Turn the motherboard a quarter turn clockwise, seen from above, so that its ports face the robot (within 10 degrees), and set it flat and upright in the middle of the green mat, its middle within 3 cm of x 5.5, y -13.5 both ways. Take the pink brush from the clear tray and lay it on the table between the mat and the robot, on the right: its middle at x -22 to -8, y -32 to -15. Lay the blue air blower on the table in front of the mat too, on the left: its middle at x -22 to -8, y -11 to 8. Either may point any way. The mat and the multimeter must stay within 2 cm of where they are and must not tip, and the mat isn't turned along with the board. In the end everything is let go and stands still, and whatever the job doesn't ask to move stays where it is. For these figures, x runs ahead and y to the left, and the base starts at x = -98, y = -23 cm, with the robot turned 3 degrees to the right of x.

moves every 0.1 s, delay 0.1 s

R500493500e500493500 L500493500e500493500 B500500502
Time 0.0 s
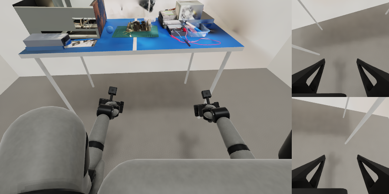C547 R587661379511568572598481502089e576605263 L446655382489565575598521497090e456604264

R499485500e499486500 L499489498e500486499
R499479501e499480500 L499483498e500480499
R499477501e499478501 L499480499e500478499
R499477500e499478500 L499480498e500478499
R499477500e499478500 L499480498e499477499
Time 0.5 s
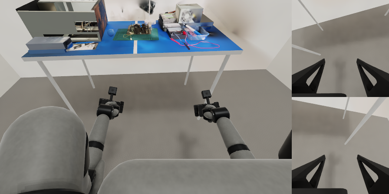C547 R587661379511568572598481502089e576605263 L446655382489565575598521497090e456604264

R499477500e499477501 L498480498e499477499
R499477501e500477501 L499480499e500478500
R499477501e499477501 L499479499e500478499
R499477501e499478500 L499479499e500478499
R499477500e499477500 L499480499e500477499
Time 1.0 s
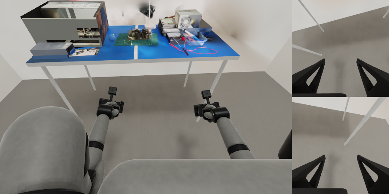C547 R587661379511568572598481502089e576605263 L446655382489565575598521497090e456604264

R499477500e499477500 L499480498e500477499
R499477500e499477500 L499478499e500477499
R498476501e499477501 L499479499e499478499
R498476501e499478501 L499480499e499478499
R499477501e499477501 L499479499e500478499
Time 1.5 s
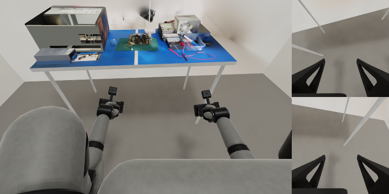C547 R587661379511568572598481502089e576605263 L446655382489565575598521497090e456604264

R499477501e499477501 L499479499e500477499
R499477500e499477500 L499479499e500477499
R499476500e499477500 L499479499e500477499
R499477500e499477500 L499479499e500478499
R499477501e499477501 L499479499e499478499
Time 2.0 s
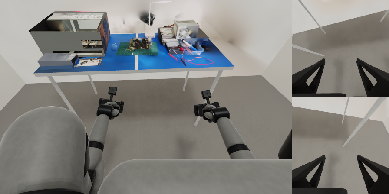C547 R587661379511568572598481502089e576605263 L446655382489565575598521497090e456604264

R498477501e499478501 L498479499e499478499
R498476501e499478501 L499479499e500478499
R499476500e499477500 L499479499e500477499
R499477500e499477500 L499479499e500477499
R499477501e499477501 L499479499e500477499
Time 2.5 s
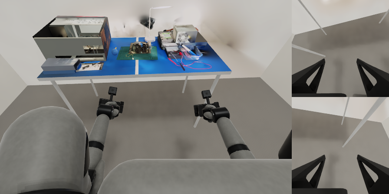C547 R587661379511568572598481502089e576605263 L446655382489565575598521497090e456604264

R499477501e499477501 L499479499e499478499
R499477501e500478500 L499479499e499478499
R499477500e499478500 L499479499e500478499
R499476500e499477500 L499480499e500477499
R499476500e499477500 L499479499e500477499
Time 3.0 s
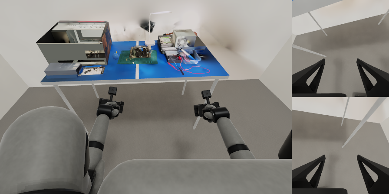C547 R587661379511568572598481502089e576605263 L446655382489565575598521497090e456604264

R499477501e499477501 L499478499e500477499
R498477501e499477501 L499479499e500477499
R498476501e499477501 L499480499e500477499
R499476501e499478500 L499479499e499478499
R499477500e500478500 L499479499e499478499
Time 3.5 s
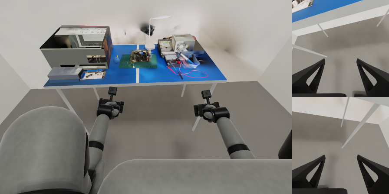C547 R587661379511568572598481502089e576605263 L446655382489565575598521497090e456604264

R499478500e499478500 L499479499e500478499
R499477500e499477500 L499479499e500477500
R499477501e499477501 L499479499e500477499
R499477501e499477501 L499479499e500477499
R499477500e499477500 L499479499e500477499
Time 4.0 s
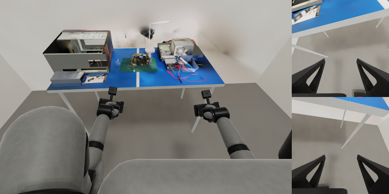C547 R587661379511568572598481502089e576605263 L446655382489565575598521497090e456604264

R499476500e500477500 L499479499e500477499
R499476501e499477500 L499479499e500477499
R499476501e499478501 L499478499e499478499
R498477501e499478500 L499479499e499478499
R499477500e500478500 L500479499e500478500
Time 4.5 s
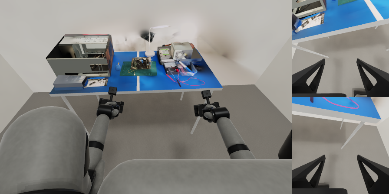C547 R587661379511568572598481502089e576605263 L446655382489565575598521497090e456604264

R499477500e499477500 L499479499e500477500
R499477500e499477500 L500478499e500477500
R499477501e499477501 L500477500e500477500
R499476501e499477501 L500478500e500478500
R499476501e499478500 L500479499e500478500
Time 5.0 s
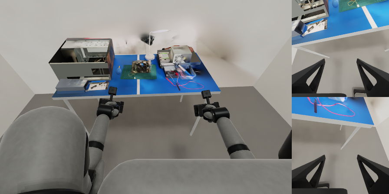C547 R587661379511568572598481502089e576605263 L446655382489565575598521497090e456604264

R498477500e499477500 L500478499e500477499
R498477500e499477500 L500478499e500477500
R499477501e500477500 L500478500e500477500
R499477501e499478501 L500478500e500478500
R499481501e499482500 L500483499e500482500
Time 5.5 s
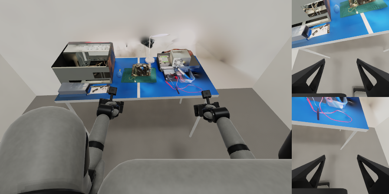C547 R587661379511568572598481502089e576605263 L446655382489565575598521497090e456604264

R499488500e499489500 L500490499e500489499
R500495500e499494500 L499497498e500494500
R500496500e499495501 Le501495500
R499497500e499495501 Le501496500
R499497500e499496501 Le501496500
R499497500
R499497501
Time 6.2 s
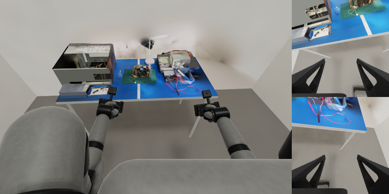C547 R587661379512568572598481502089e577605263 L446655382488565575598521497090e455604264

R500498501
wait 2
R497498485497501501500 L501500493497499499500
R495497471493501503500 L503500486494499499500
R495497462492501503489 L505499482493499499491
R497502458491501503489 L504500481493499499491
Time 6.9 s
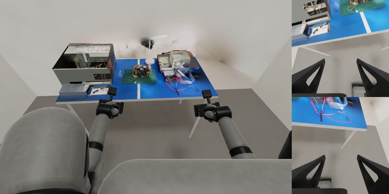C547 R585658373510572569599484502086e577606259 L447655379489569571598520497088e455605263

R499501460491502503494 L506501481493499498495
R498499462492502503493 L505501480492499498495
R497498462492502503493e494505476 L505500480492498498494
R497499461492501503500e493505476 L504499481493498499500e507503493
R496500461492501503493 L505500481493499498494e508504493
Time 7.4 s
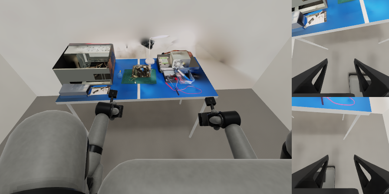C547 R583658354508582557599490502070e577609247 L449656369489579561599516496075e455606260

R495498462492501503493 L505500480492498498494
R496498463492502503500 L505499481492498498500
R495498464492502504493 L504498482493498498495
R495499466492501503493 L503499484494499498495
R496499470493501503500 L503500486495499498500
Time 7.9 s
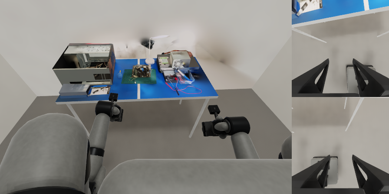C547 R581657336505589545600495500059e575611238 L452656359491587549599513496065e457607257

R498498476495501502500 L502499488496499499500
R499498486 L501498494
R498499488498500502495 L500499495498499500500
R499499488497501502495 L500499495
R499499487497501501500 L501498496498499499500
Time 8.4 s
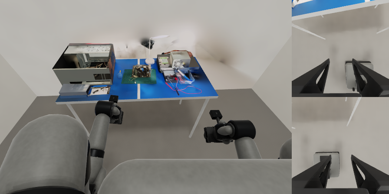C547 R580657327503592539600497499053e574611233 L453656355491589544599512496063e457608256

R498499490 L501499496
R499498491498500501500 L500498497
R499499491 L500497498499499500500
R500498492499501501500 L500499497
R499499491498501502500 L501498498499499499500
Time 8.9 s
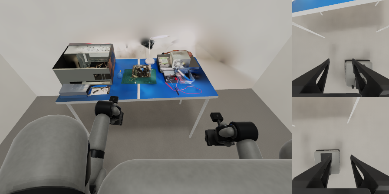C547 R579656323502593536600498499052e574611231 L453656352492591541599511496063e457608256

R500499493 L501498499
R499498498 L500498500
hold
hold
hold
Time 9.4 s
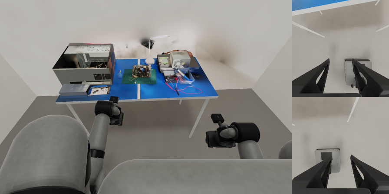C547 R579656321502594534600499498052e573611230 L454656352492591541599510497063e458608256

hold
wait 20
B505500500
B510500500
B515501500
L500498500 B518501501
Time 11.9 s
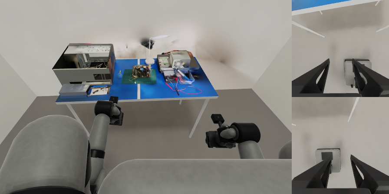C547 R579656321501594534600500498052e573611230 L454656352492591541599510497063e458608256

L500498500 B520501501
B520501501
L500498500 B520501501
B520501501
B520501501
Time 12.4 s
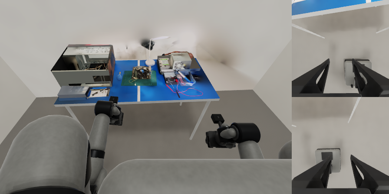C547 R579656321501594534600500498052e573611230 L454656352492591541599510497063e458608256

B520501501
L500498500 B520501501
B520501501
B519501501
B519501501
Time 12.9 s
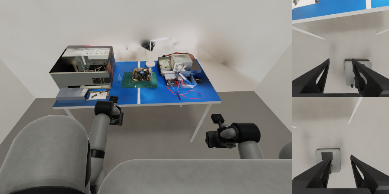C547 R579656321501594534600500498052e573611230 L454656352492591541599510497063e458608256

B519501501
B520501501
B520501501
B520501501
B520501501
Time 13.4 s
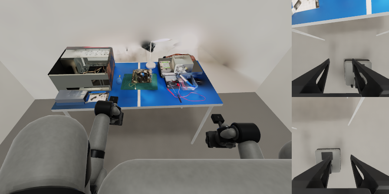C547 R579656321501594534600500498052e573611230 L454656352492591541599510497063e458608256

B520501501
B520501501
B520501501
B520501501
B519501501
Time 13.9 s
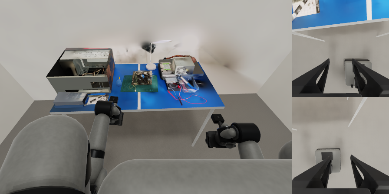C547 R579656321501594534600500498052e573611230 L454656352492591541599510497063e458608256

B519501501
B519501501
B520501501
B520501501
B520501501
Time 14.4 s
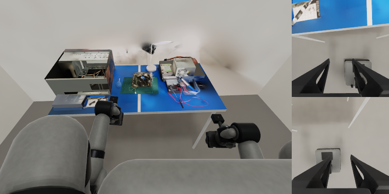C547 R579656321501594534600500498052e573611230 L454656352492591541599510497063e458608256

B520502501
B520502501
B520502501
B520501501
B520501501
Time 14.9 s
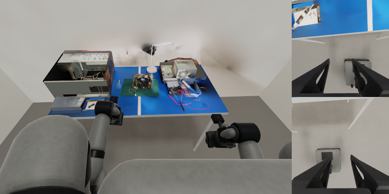C547 R579656321501594534600500498052e573611230 L454656352492591541599510497063e458608256

B519501501
B519501501
B519501501
B520501501
B520501501
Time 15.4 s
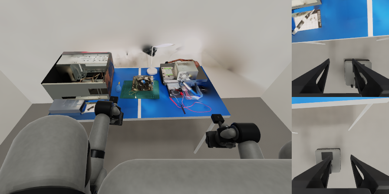C547 R579656321501594534600500498052e573611230 L454656352492591541599510497063e458608256

B520501501
B520501501
B520501501
B520501501
B520501501
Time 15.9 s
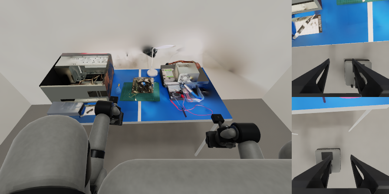C547 R579656321501594534600500498052e573611230 L454656352492591541599510497063e458608256

B520501501
B520501501
B520501501
B519501501
B519501501
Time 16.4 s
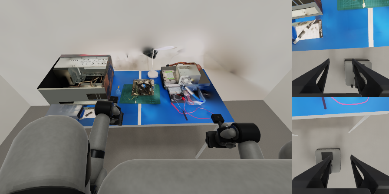C547 R579656321501594534600500498052e573611230 L454656352492591541599510497063e458608256

B519501501
B520501501
B520501501
B520501500
B520501501
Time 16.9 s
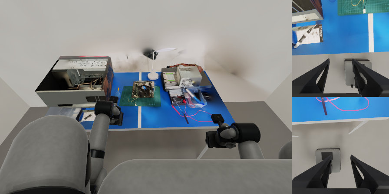C547 R579656321501594534600500498052e573611230 L454656352492591541599510497063e458608256

B520501501
B520501501
B520501501
B520501501
B519502501
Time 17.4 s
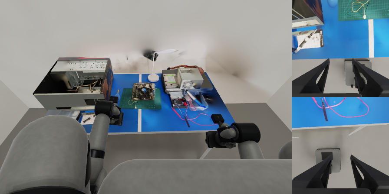C547 R579656321501594534600500498052e573611230 L454656352492591541599510497063e458608256

B519502501
B519501501
B520501501
B520501501
B520501501
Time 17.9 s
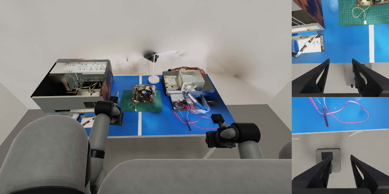C547 R579656321501594534600500498052e573611230 L454656352492591541599510497063e458608256

B520501501
B520501501
B520501501
B520501501
B520501501
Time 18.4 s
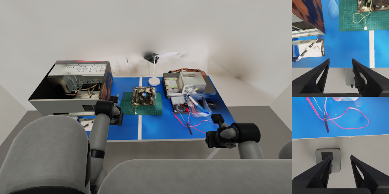C547 R579656321501594534600500498052e573611230 L454656352492591541599510497063e458608256

B519501501
B519501501
B519501501
B520501501
B520501501
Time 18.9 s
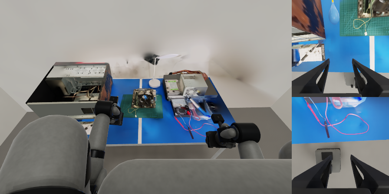C547 R579656321501594534600500498052e573611230 L454656352492591541599510497063e458608256

B520501501
B520501501
B520501501
B520501501
B520501501
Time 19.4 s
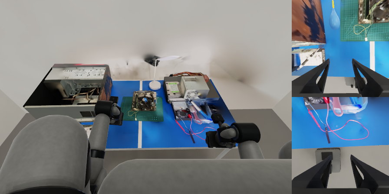C547 R579656321501594534600500498052e573611230 L454656352492591541599510497063e458608256

B520501501
B520501501
B519501501
B519501501
B519502501
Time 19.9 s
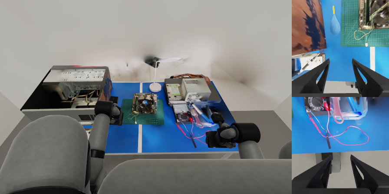C547 R579656321501594534600500498052e573611230 L454656352492591541599510497063e458608256

B520502501
B520501501
B520501501
B520501501
B520501501
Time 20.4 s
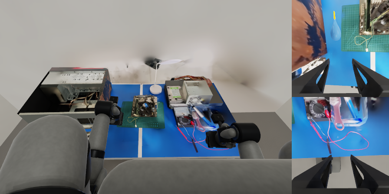C547 R579656321501594534600500498052e573611230 L454656352492591541599510497063e458608256

B520501501
B520501501
B520501501
B520501501
B519501501
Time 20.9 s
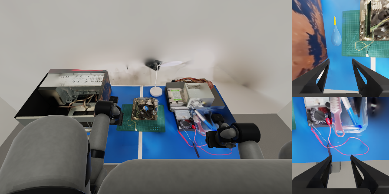C547 R579656321501594534600500498052e573611230 L454656352492591541599510497063e458608256

B519501501
B519501501
B520501501
B520501501
B520501501
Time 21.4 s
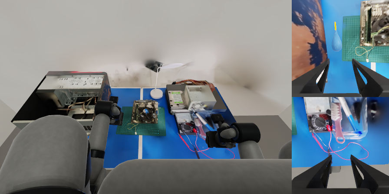C547 R579656321501594534600500498052e573611230 L454656352492591541599510497063e458608256

B520501501
B520501501
B515501501
B510501500
B505501500
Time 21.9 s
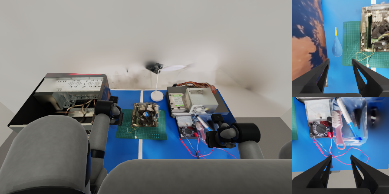C547 R579656321501594534600500498052e573611230 L454656352492591541599510497063e458608255

hold
hold
hold
R499512502498499499500 L493511504495499497500
R498523504497498499500 L486523507491499495500
R498521503497499500500 L486516508493499496500
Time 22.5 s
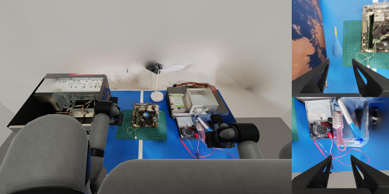C547 R578659321500594533600501499052e573611230 L452660352494593536600507497063e457607257

R502514504498500499500 L493509512498500497500
R501512507 L496512511499500498500
R501514505499499499500 L496516508498500498500
R501508503 L497509506
R501506504 L498505507
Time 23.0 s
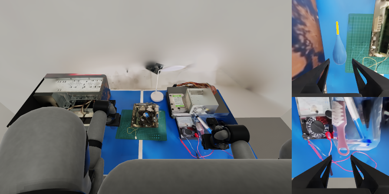C547 R577667323499595530600501500052e574611233 L449669355499595530600502498063e456604264

R501506504 L498505507
R502506503 L498506506
R501505502 L499505505
R501505503 L499504505
R500505503 L499504506
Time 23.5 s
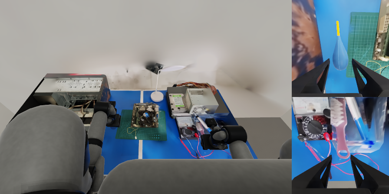C547 R578670324499595530600501500052e574611234 L449673356499595531600501498062e456603266

R501505503 L499504505
R501503503 L499501505
R501501502 L499499504e496495504
L500497504e495495504
L500496503
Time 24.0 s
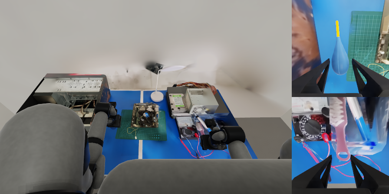C547 R578672324500596530600500500052e574611234 L449675357500595531600501498063e456603268

L498496503
L499497502
L500497502
hold
L499498501
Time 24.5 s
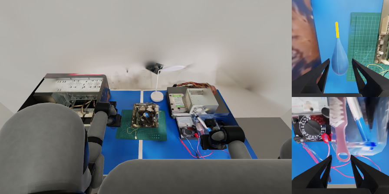C547 R578672324500595530600500500052e574611234 L449675358499595531600502498063e455602268

hold
hold
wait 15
R503498502
R505498504
R505498504500500500495 L500499500500499500495
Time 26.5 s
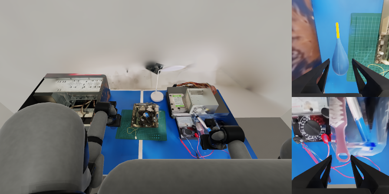C547 R578672325500596530600500500052e574611235 L449675358499595531600502498063e455602268

R502498501500500500495 L500499500500499500495
R502499499500500500490 L500499500500500500490
R501499499500500500490 L500499499500500500490
R501499499500500500490 L500499500500500500490
R501499499499501500490 L501499500500500500490
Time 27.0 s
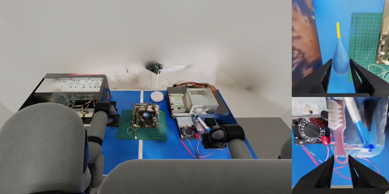C547 R579672326500595530600500501038e575611236 L448675358498595531600503498048e455602268

R501499498499501500490 L500498500500500500490
R501499499500500500490 L500499499500500500490
R501499499500500500505 L500499500500500500490
L500499499499500500490
L500498500500500500495
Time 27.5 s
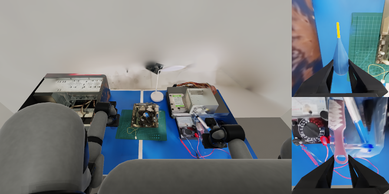C547 R579672326500595530600499500037e575611236 L448675358498595531600503498036e455602268

L499498500500500500495
R499487493 L500487495500500500495
R499476485 L501476490500500500505
R494470480 L502473483500503500500
R489473477499498500500 L499480475499507501500
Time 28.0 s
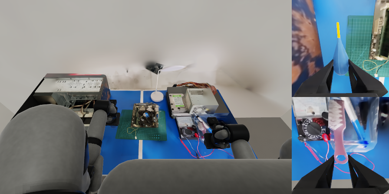C547 R580667324501595530600499500037e575611234 L450670357499595531600502497036e455603266

R477484479499491500500 L502492467498512500500
R469494484500485500500 L507498464498515500500
R475500489499488500500 L504502473498511500500
R476500491500489500500 L504502475499510500500
R470499492501487500500 L506499475500512500500
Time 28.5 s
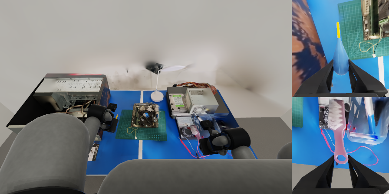C547 R569662315496596528599500514037e578609227 L450664345503595530598503480036e444602254

R470498494501488500500 L505501473499511500500e474485481
R474500492500488499500 L506503472498512499500e473483482
R470499493501486499500e517491506 L504499472500513501500
R473498495501488499500 L504499475499512500500
R475498497502488499500 L505502472498512500500
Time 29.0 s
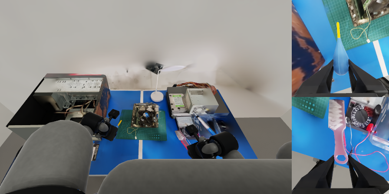C547 R553663310489596526593501536037e584606227 L453664333510595530592503460036e432596244

R470500495502486499500 L506500472499513500500
R475501493500488499500 L506500475500511500500
R477501495501488499500 L504503474499511500500
R472501496502486499500 L504502473499513500500e478473491
R476501495501488499500 L503502477499511500500e481475496
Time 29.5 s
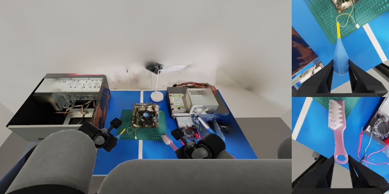C547 R540663307484596525584501554037e588604231 L456665323515595527583502445036e424589238

R484505499501490498500 L500506479499508501500
R483510500502489499500 L503508480500507501500
R487507498501492500500 L504506485500504500500
R495510500500497499500 L500508489
R496513502 L500508492
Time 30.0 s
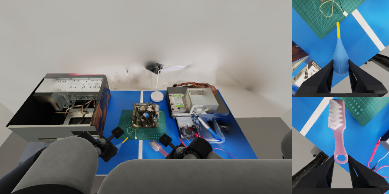C547 R529667303479596521573501569037e591602239 L457668313519595523575501434036e418582235

R493516499 L499509490e497494499
R492507499 L499506492e496493502
R496505501 L499506493
R496506500 L499504497
R496507500e495502496 L500505496
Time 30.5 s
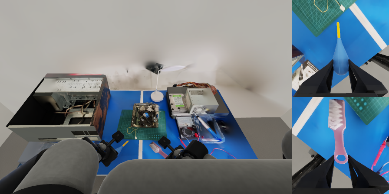C547 R529674304481596521573499569037e589603240 L458671310519595524575502433036e418581234

R496506500e495502495 L499504497
R495505499 L500505495e498496503
R498508497 L500506495e498495504
R498506499 L499504496
R497503500 L497499502
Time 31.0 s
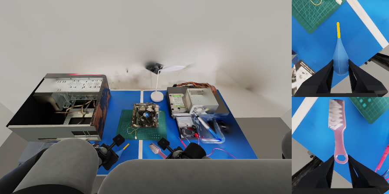C547 R528677304481596522572499569037e588604239 L458674307519595524574501433036e418581234

R498500500 L499499501
R498499500 L499499501
R498498500 L499498501
R498498500 L500498501
R498499500 L500498501
R498499500 L500498501
R498499500
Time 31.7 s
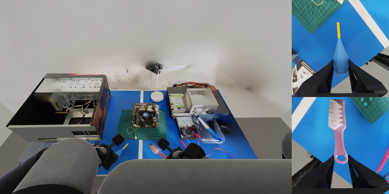C547 R528678304481596522572499569037e587604239 L458674308519595524574502433036e418580234

R499499499
hold
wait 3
R500499500500500500517 L500499500500500500526
R500499500500500500517 L500499500500500500526
R500499500500500500512 L500499500500500500517
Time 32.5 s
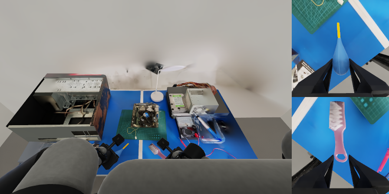C547 R528678304481596522572499569046e587604239 L458674308519595524574502433052e417580235

hold
hold
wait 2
R500495500 L503485504
R500491500 L507472507
R501489499 L510465516
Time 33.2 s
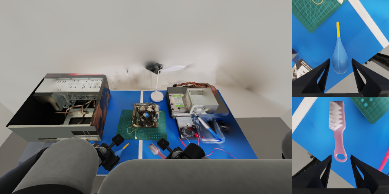C547 R528678304481596522572499569052e587604239 L458672308519595524575501434061e417580235

R501487500 L512468519
R502490500 L510475516e498495516
R502491499 L517484521500499499500e505504520
R503490499 L518491527499498500500
R503489500 L518490536501497500500
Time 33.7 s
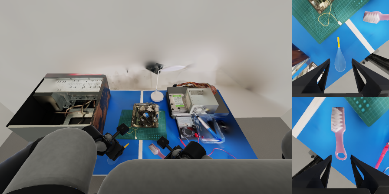C547 R527675304480596522572499569052e587604239 L464662314519596522574501433061e416578241

R504490500 L520489537502497499495
R505490500 L521493534501498499495
R505490500 L521494533500498499495
R507490500 L521493534501498499495
R507490500 L521492535501498499500
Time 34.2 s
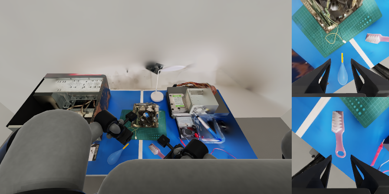C547 R528670305480596522572499569052e589603239 L473660331517596524578502437055e427588255

R508490500 L521494532500498499500e520503530
R509490500 L521493532500498499500
R511490500 L521492534500497499500
R511491500 L522493532
R511492499 L522495532501498499495
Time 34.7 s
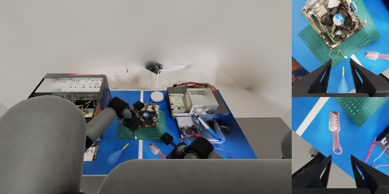C547 R531667305481596523573498569052e591602238 L482659345517595524580501440051e436591267

R512492499 L522496532500498499495
R512492500 L521496529500498499500
R510493499 L520496526
R509493499 L517499522e517488522
R508494499e511491503 L514500518e514488520
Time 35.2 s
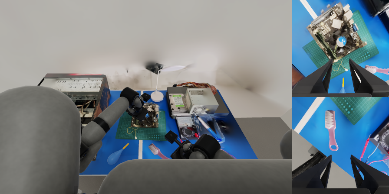C547 R535664306481596523573498569052e594600238 L490659359516595525582501443046e448590279

R505495499e510491504 L509497514
R506495502 L509497512
R505494505 L507500509
R505495502 L508501507
R505495503 L507499508
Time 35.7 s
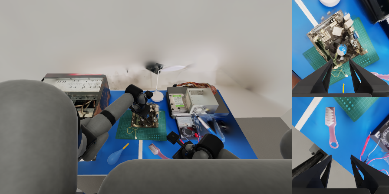C547 R538664304481596520573500569052e597598239 L494660366516595525583501444046e453587286

R503494503 L507499508
R503494502 L507499507
R503494502 L507499507
R502495502 L506498505
R501496502e505494504 L504497503
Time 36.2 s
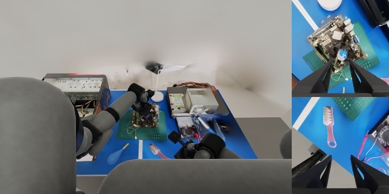C547 R539663305481596521573499569052e598597239 L496661369516595525583501444046e457585289

R501496502e505494504 L502498501
R503495504
R501497501 L502499500
L502498500
L502498500
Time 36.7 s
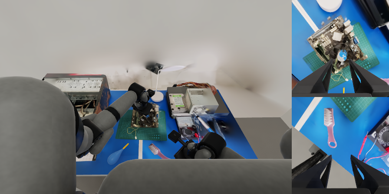C547 R539663305480596521573500569052e599597240 L497661370517595525582501443046e457585289

hold
R500498500
R499498500
hold
hold
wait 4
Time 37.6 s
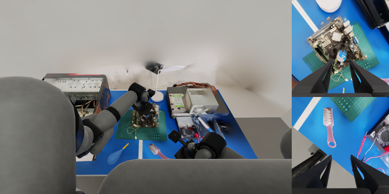C547 R539662306481596521573499569052e599596240 L497661370517595525582501443046e458585289

L500502499
L501505499
L501507499
L502507498
L501507497
L501508497
L500509497
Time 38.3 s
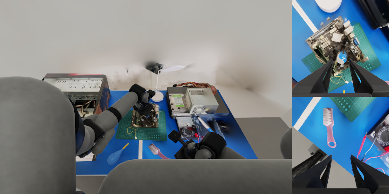C547 R539662306481596521573499569052e599596240 L498662370517595526582501443046e458585290

L500508497
L501506497
L501506497
L501506497
L501506497
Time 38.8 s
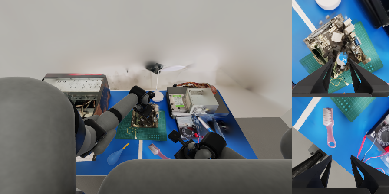C547 R539662306481596521573499569052e599596240 L497665370517595526582501443046e459585290

L501506497
L500506497
L500506497
L500507497
L500500500500500500500
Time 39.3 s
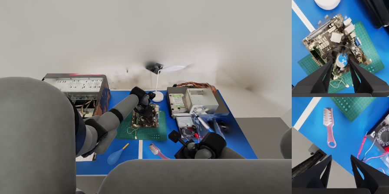C547 R539662306481596521573499569052e599596240 L498667371517595527582501443046e460585290

L500500500
hold
hold
L498501498500500500460
L499501498500500500460
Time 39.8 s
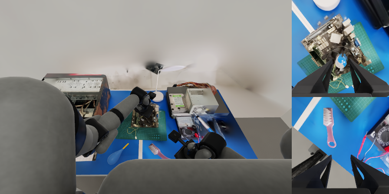C547 R539662306481596521573499569052e599596240 L499666371517595527582501443040e461585290

L498501496499500500467
L499500497499500500470
L499500497499500500470
L498501497499500500470
L499500497
L498501497
L498501497
L499501497
L500500498
hold
L500489499
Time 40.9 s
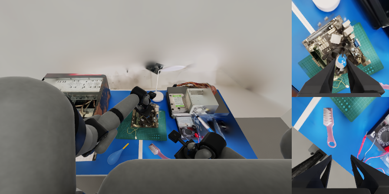C547 R539662306481596521573499569052e599596240 L499666371518595527582501442031e460585290

L500478499
L499472502501501500490
L500468509504502500490
L500473512505510500490
L498479511505517500490
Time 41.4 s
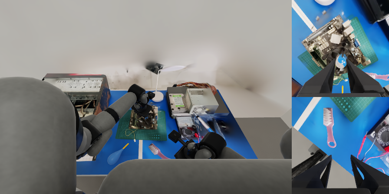C547 R539662306481596521573499569052e599596240 L497662366518596521580498440031e455584289

L495483511505520500490
L489484514505519501490
L489484514505519501490
L492484514505519500490
L496484513505520499490
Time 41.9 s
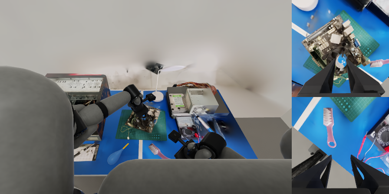C547 R539662306481596521573499569052e599596240 L494661364524596514559497419031e448575291

L496484512505521500490
L494485512505521500490
L494485512505520500490
L495485511504520500490
L495486510504521500490
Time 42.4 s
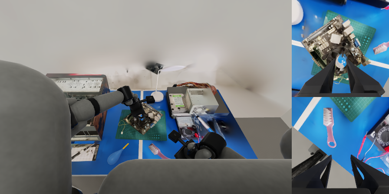C547 R539662306481596521573499569052e599596240 L492661363530595505524497403031e444568292

L495486510504521500490
L496486509504520500490
L497487509504521500490
L497487508504521499490
L498487508503521499490
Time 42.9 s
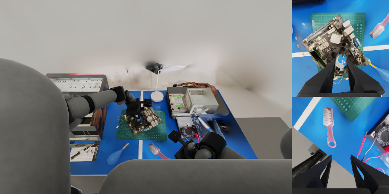C547 R539662306481596521573499569052e599596240 L487661361530595494489497401031e443565293

L500486509503520499490
L500484512504520499490
L502484512504521498490
L502487511504519498490
L503490510504516499490
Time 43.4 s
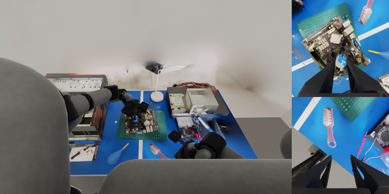C547 R539662306481596521573499569052e599596240 L484661359527595484459497409031e445564295

L506495510503509499490
L508498510503504498490
L509500509503501498490
L508498507502501498490
L508497508502501498490
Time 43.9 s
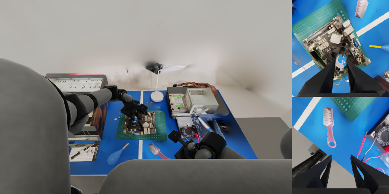C547 R539662306481596521573499569052e599596240 L483664359525595481448497415031e450566297

L508496510503501498490
L509498509503501498490
L509499508503501498490
L508498508503501498490
L508497506502501498490
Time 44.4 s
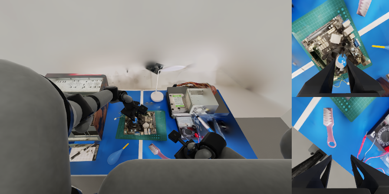C547 R539662306481596521573499569052e599596240 L483666360525595482448498415031e453568298

L508496506502501498490
L507495505
L507495505
L505496504
L504496504
L504496504
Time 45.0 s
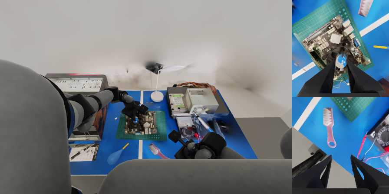C547 R539662306481596521573499569052e599596240 L484666361526595482447499415031e454568298

L503496503
L503496503
L502496503
L502496502
L501496502
L500497502
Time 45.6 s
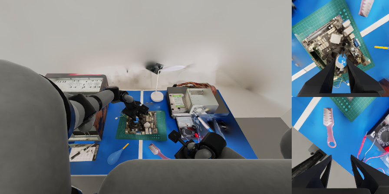C547 R539662306481596521573499569052e599596240 L485666361526595483447499415031e454568298

L499497502
L499497501
L499499501
L500502501
L500502501500500500517
L502501499500501500517
L503501497499501500516
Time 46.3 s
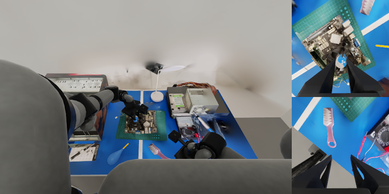C547 R539662306481596521573499569052e599596240 L484666362526595484447500415037e455568299

L500503496
L498504495
L498504494
L496504494
L497492495
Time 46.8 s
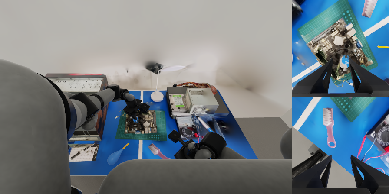C547 R539662306481596521573499569052e599596240 L486664364527595485446502416046e455567299

L499480496
L493469495500496500500
L488464496502491501500
L482467486501487501500
L479470480500483501500
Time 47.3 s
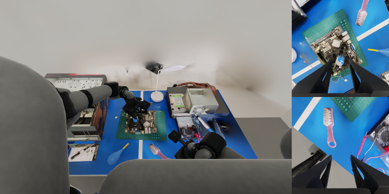C547 R539662306481596521573499569052e599596240 L486655358528595485452500412046e443561294

L480473481500484501500
L483475485501487501500
L490485493501493501500
L495493498
hold
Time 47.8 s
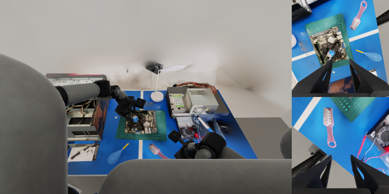C547 R539662306481596521573499569052e599596240 L480645351530595491469500405046e430550286

hold
hold
hold
hold
hold
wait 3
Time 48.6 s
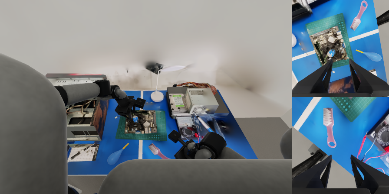C547 R539662306481596521573499569052e599596240 L480645351530595491470500405046e430550286

hold
hold
hold
hold
hold
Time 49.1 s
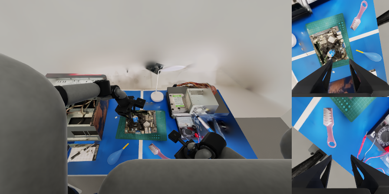C547 R539662306481596521573499569052e599596240 L480645351530595491470500405046e430550286

done
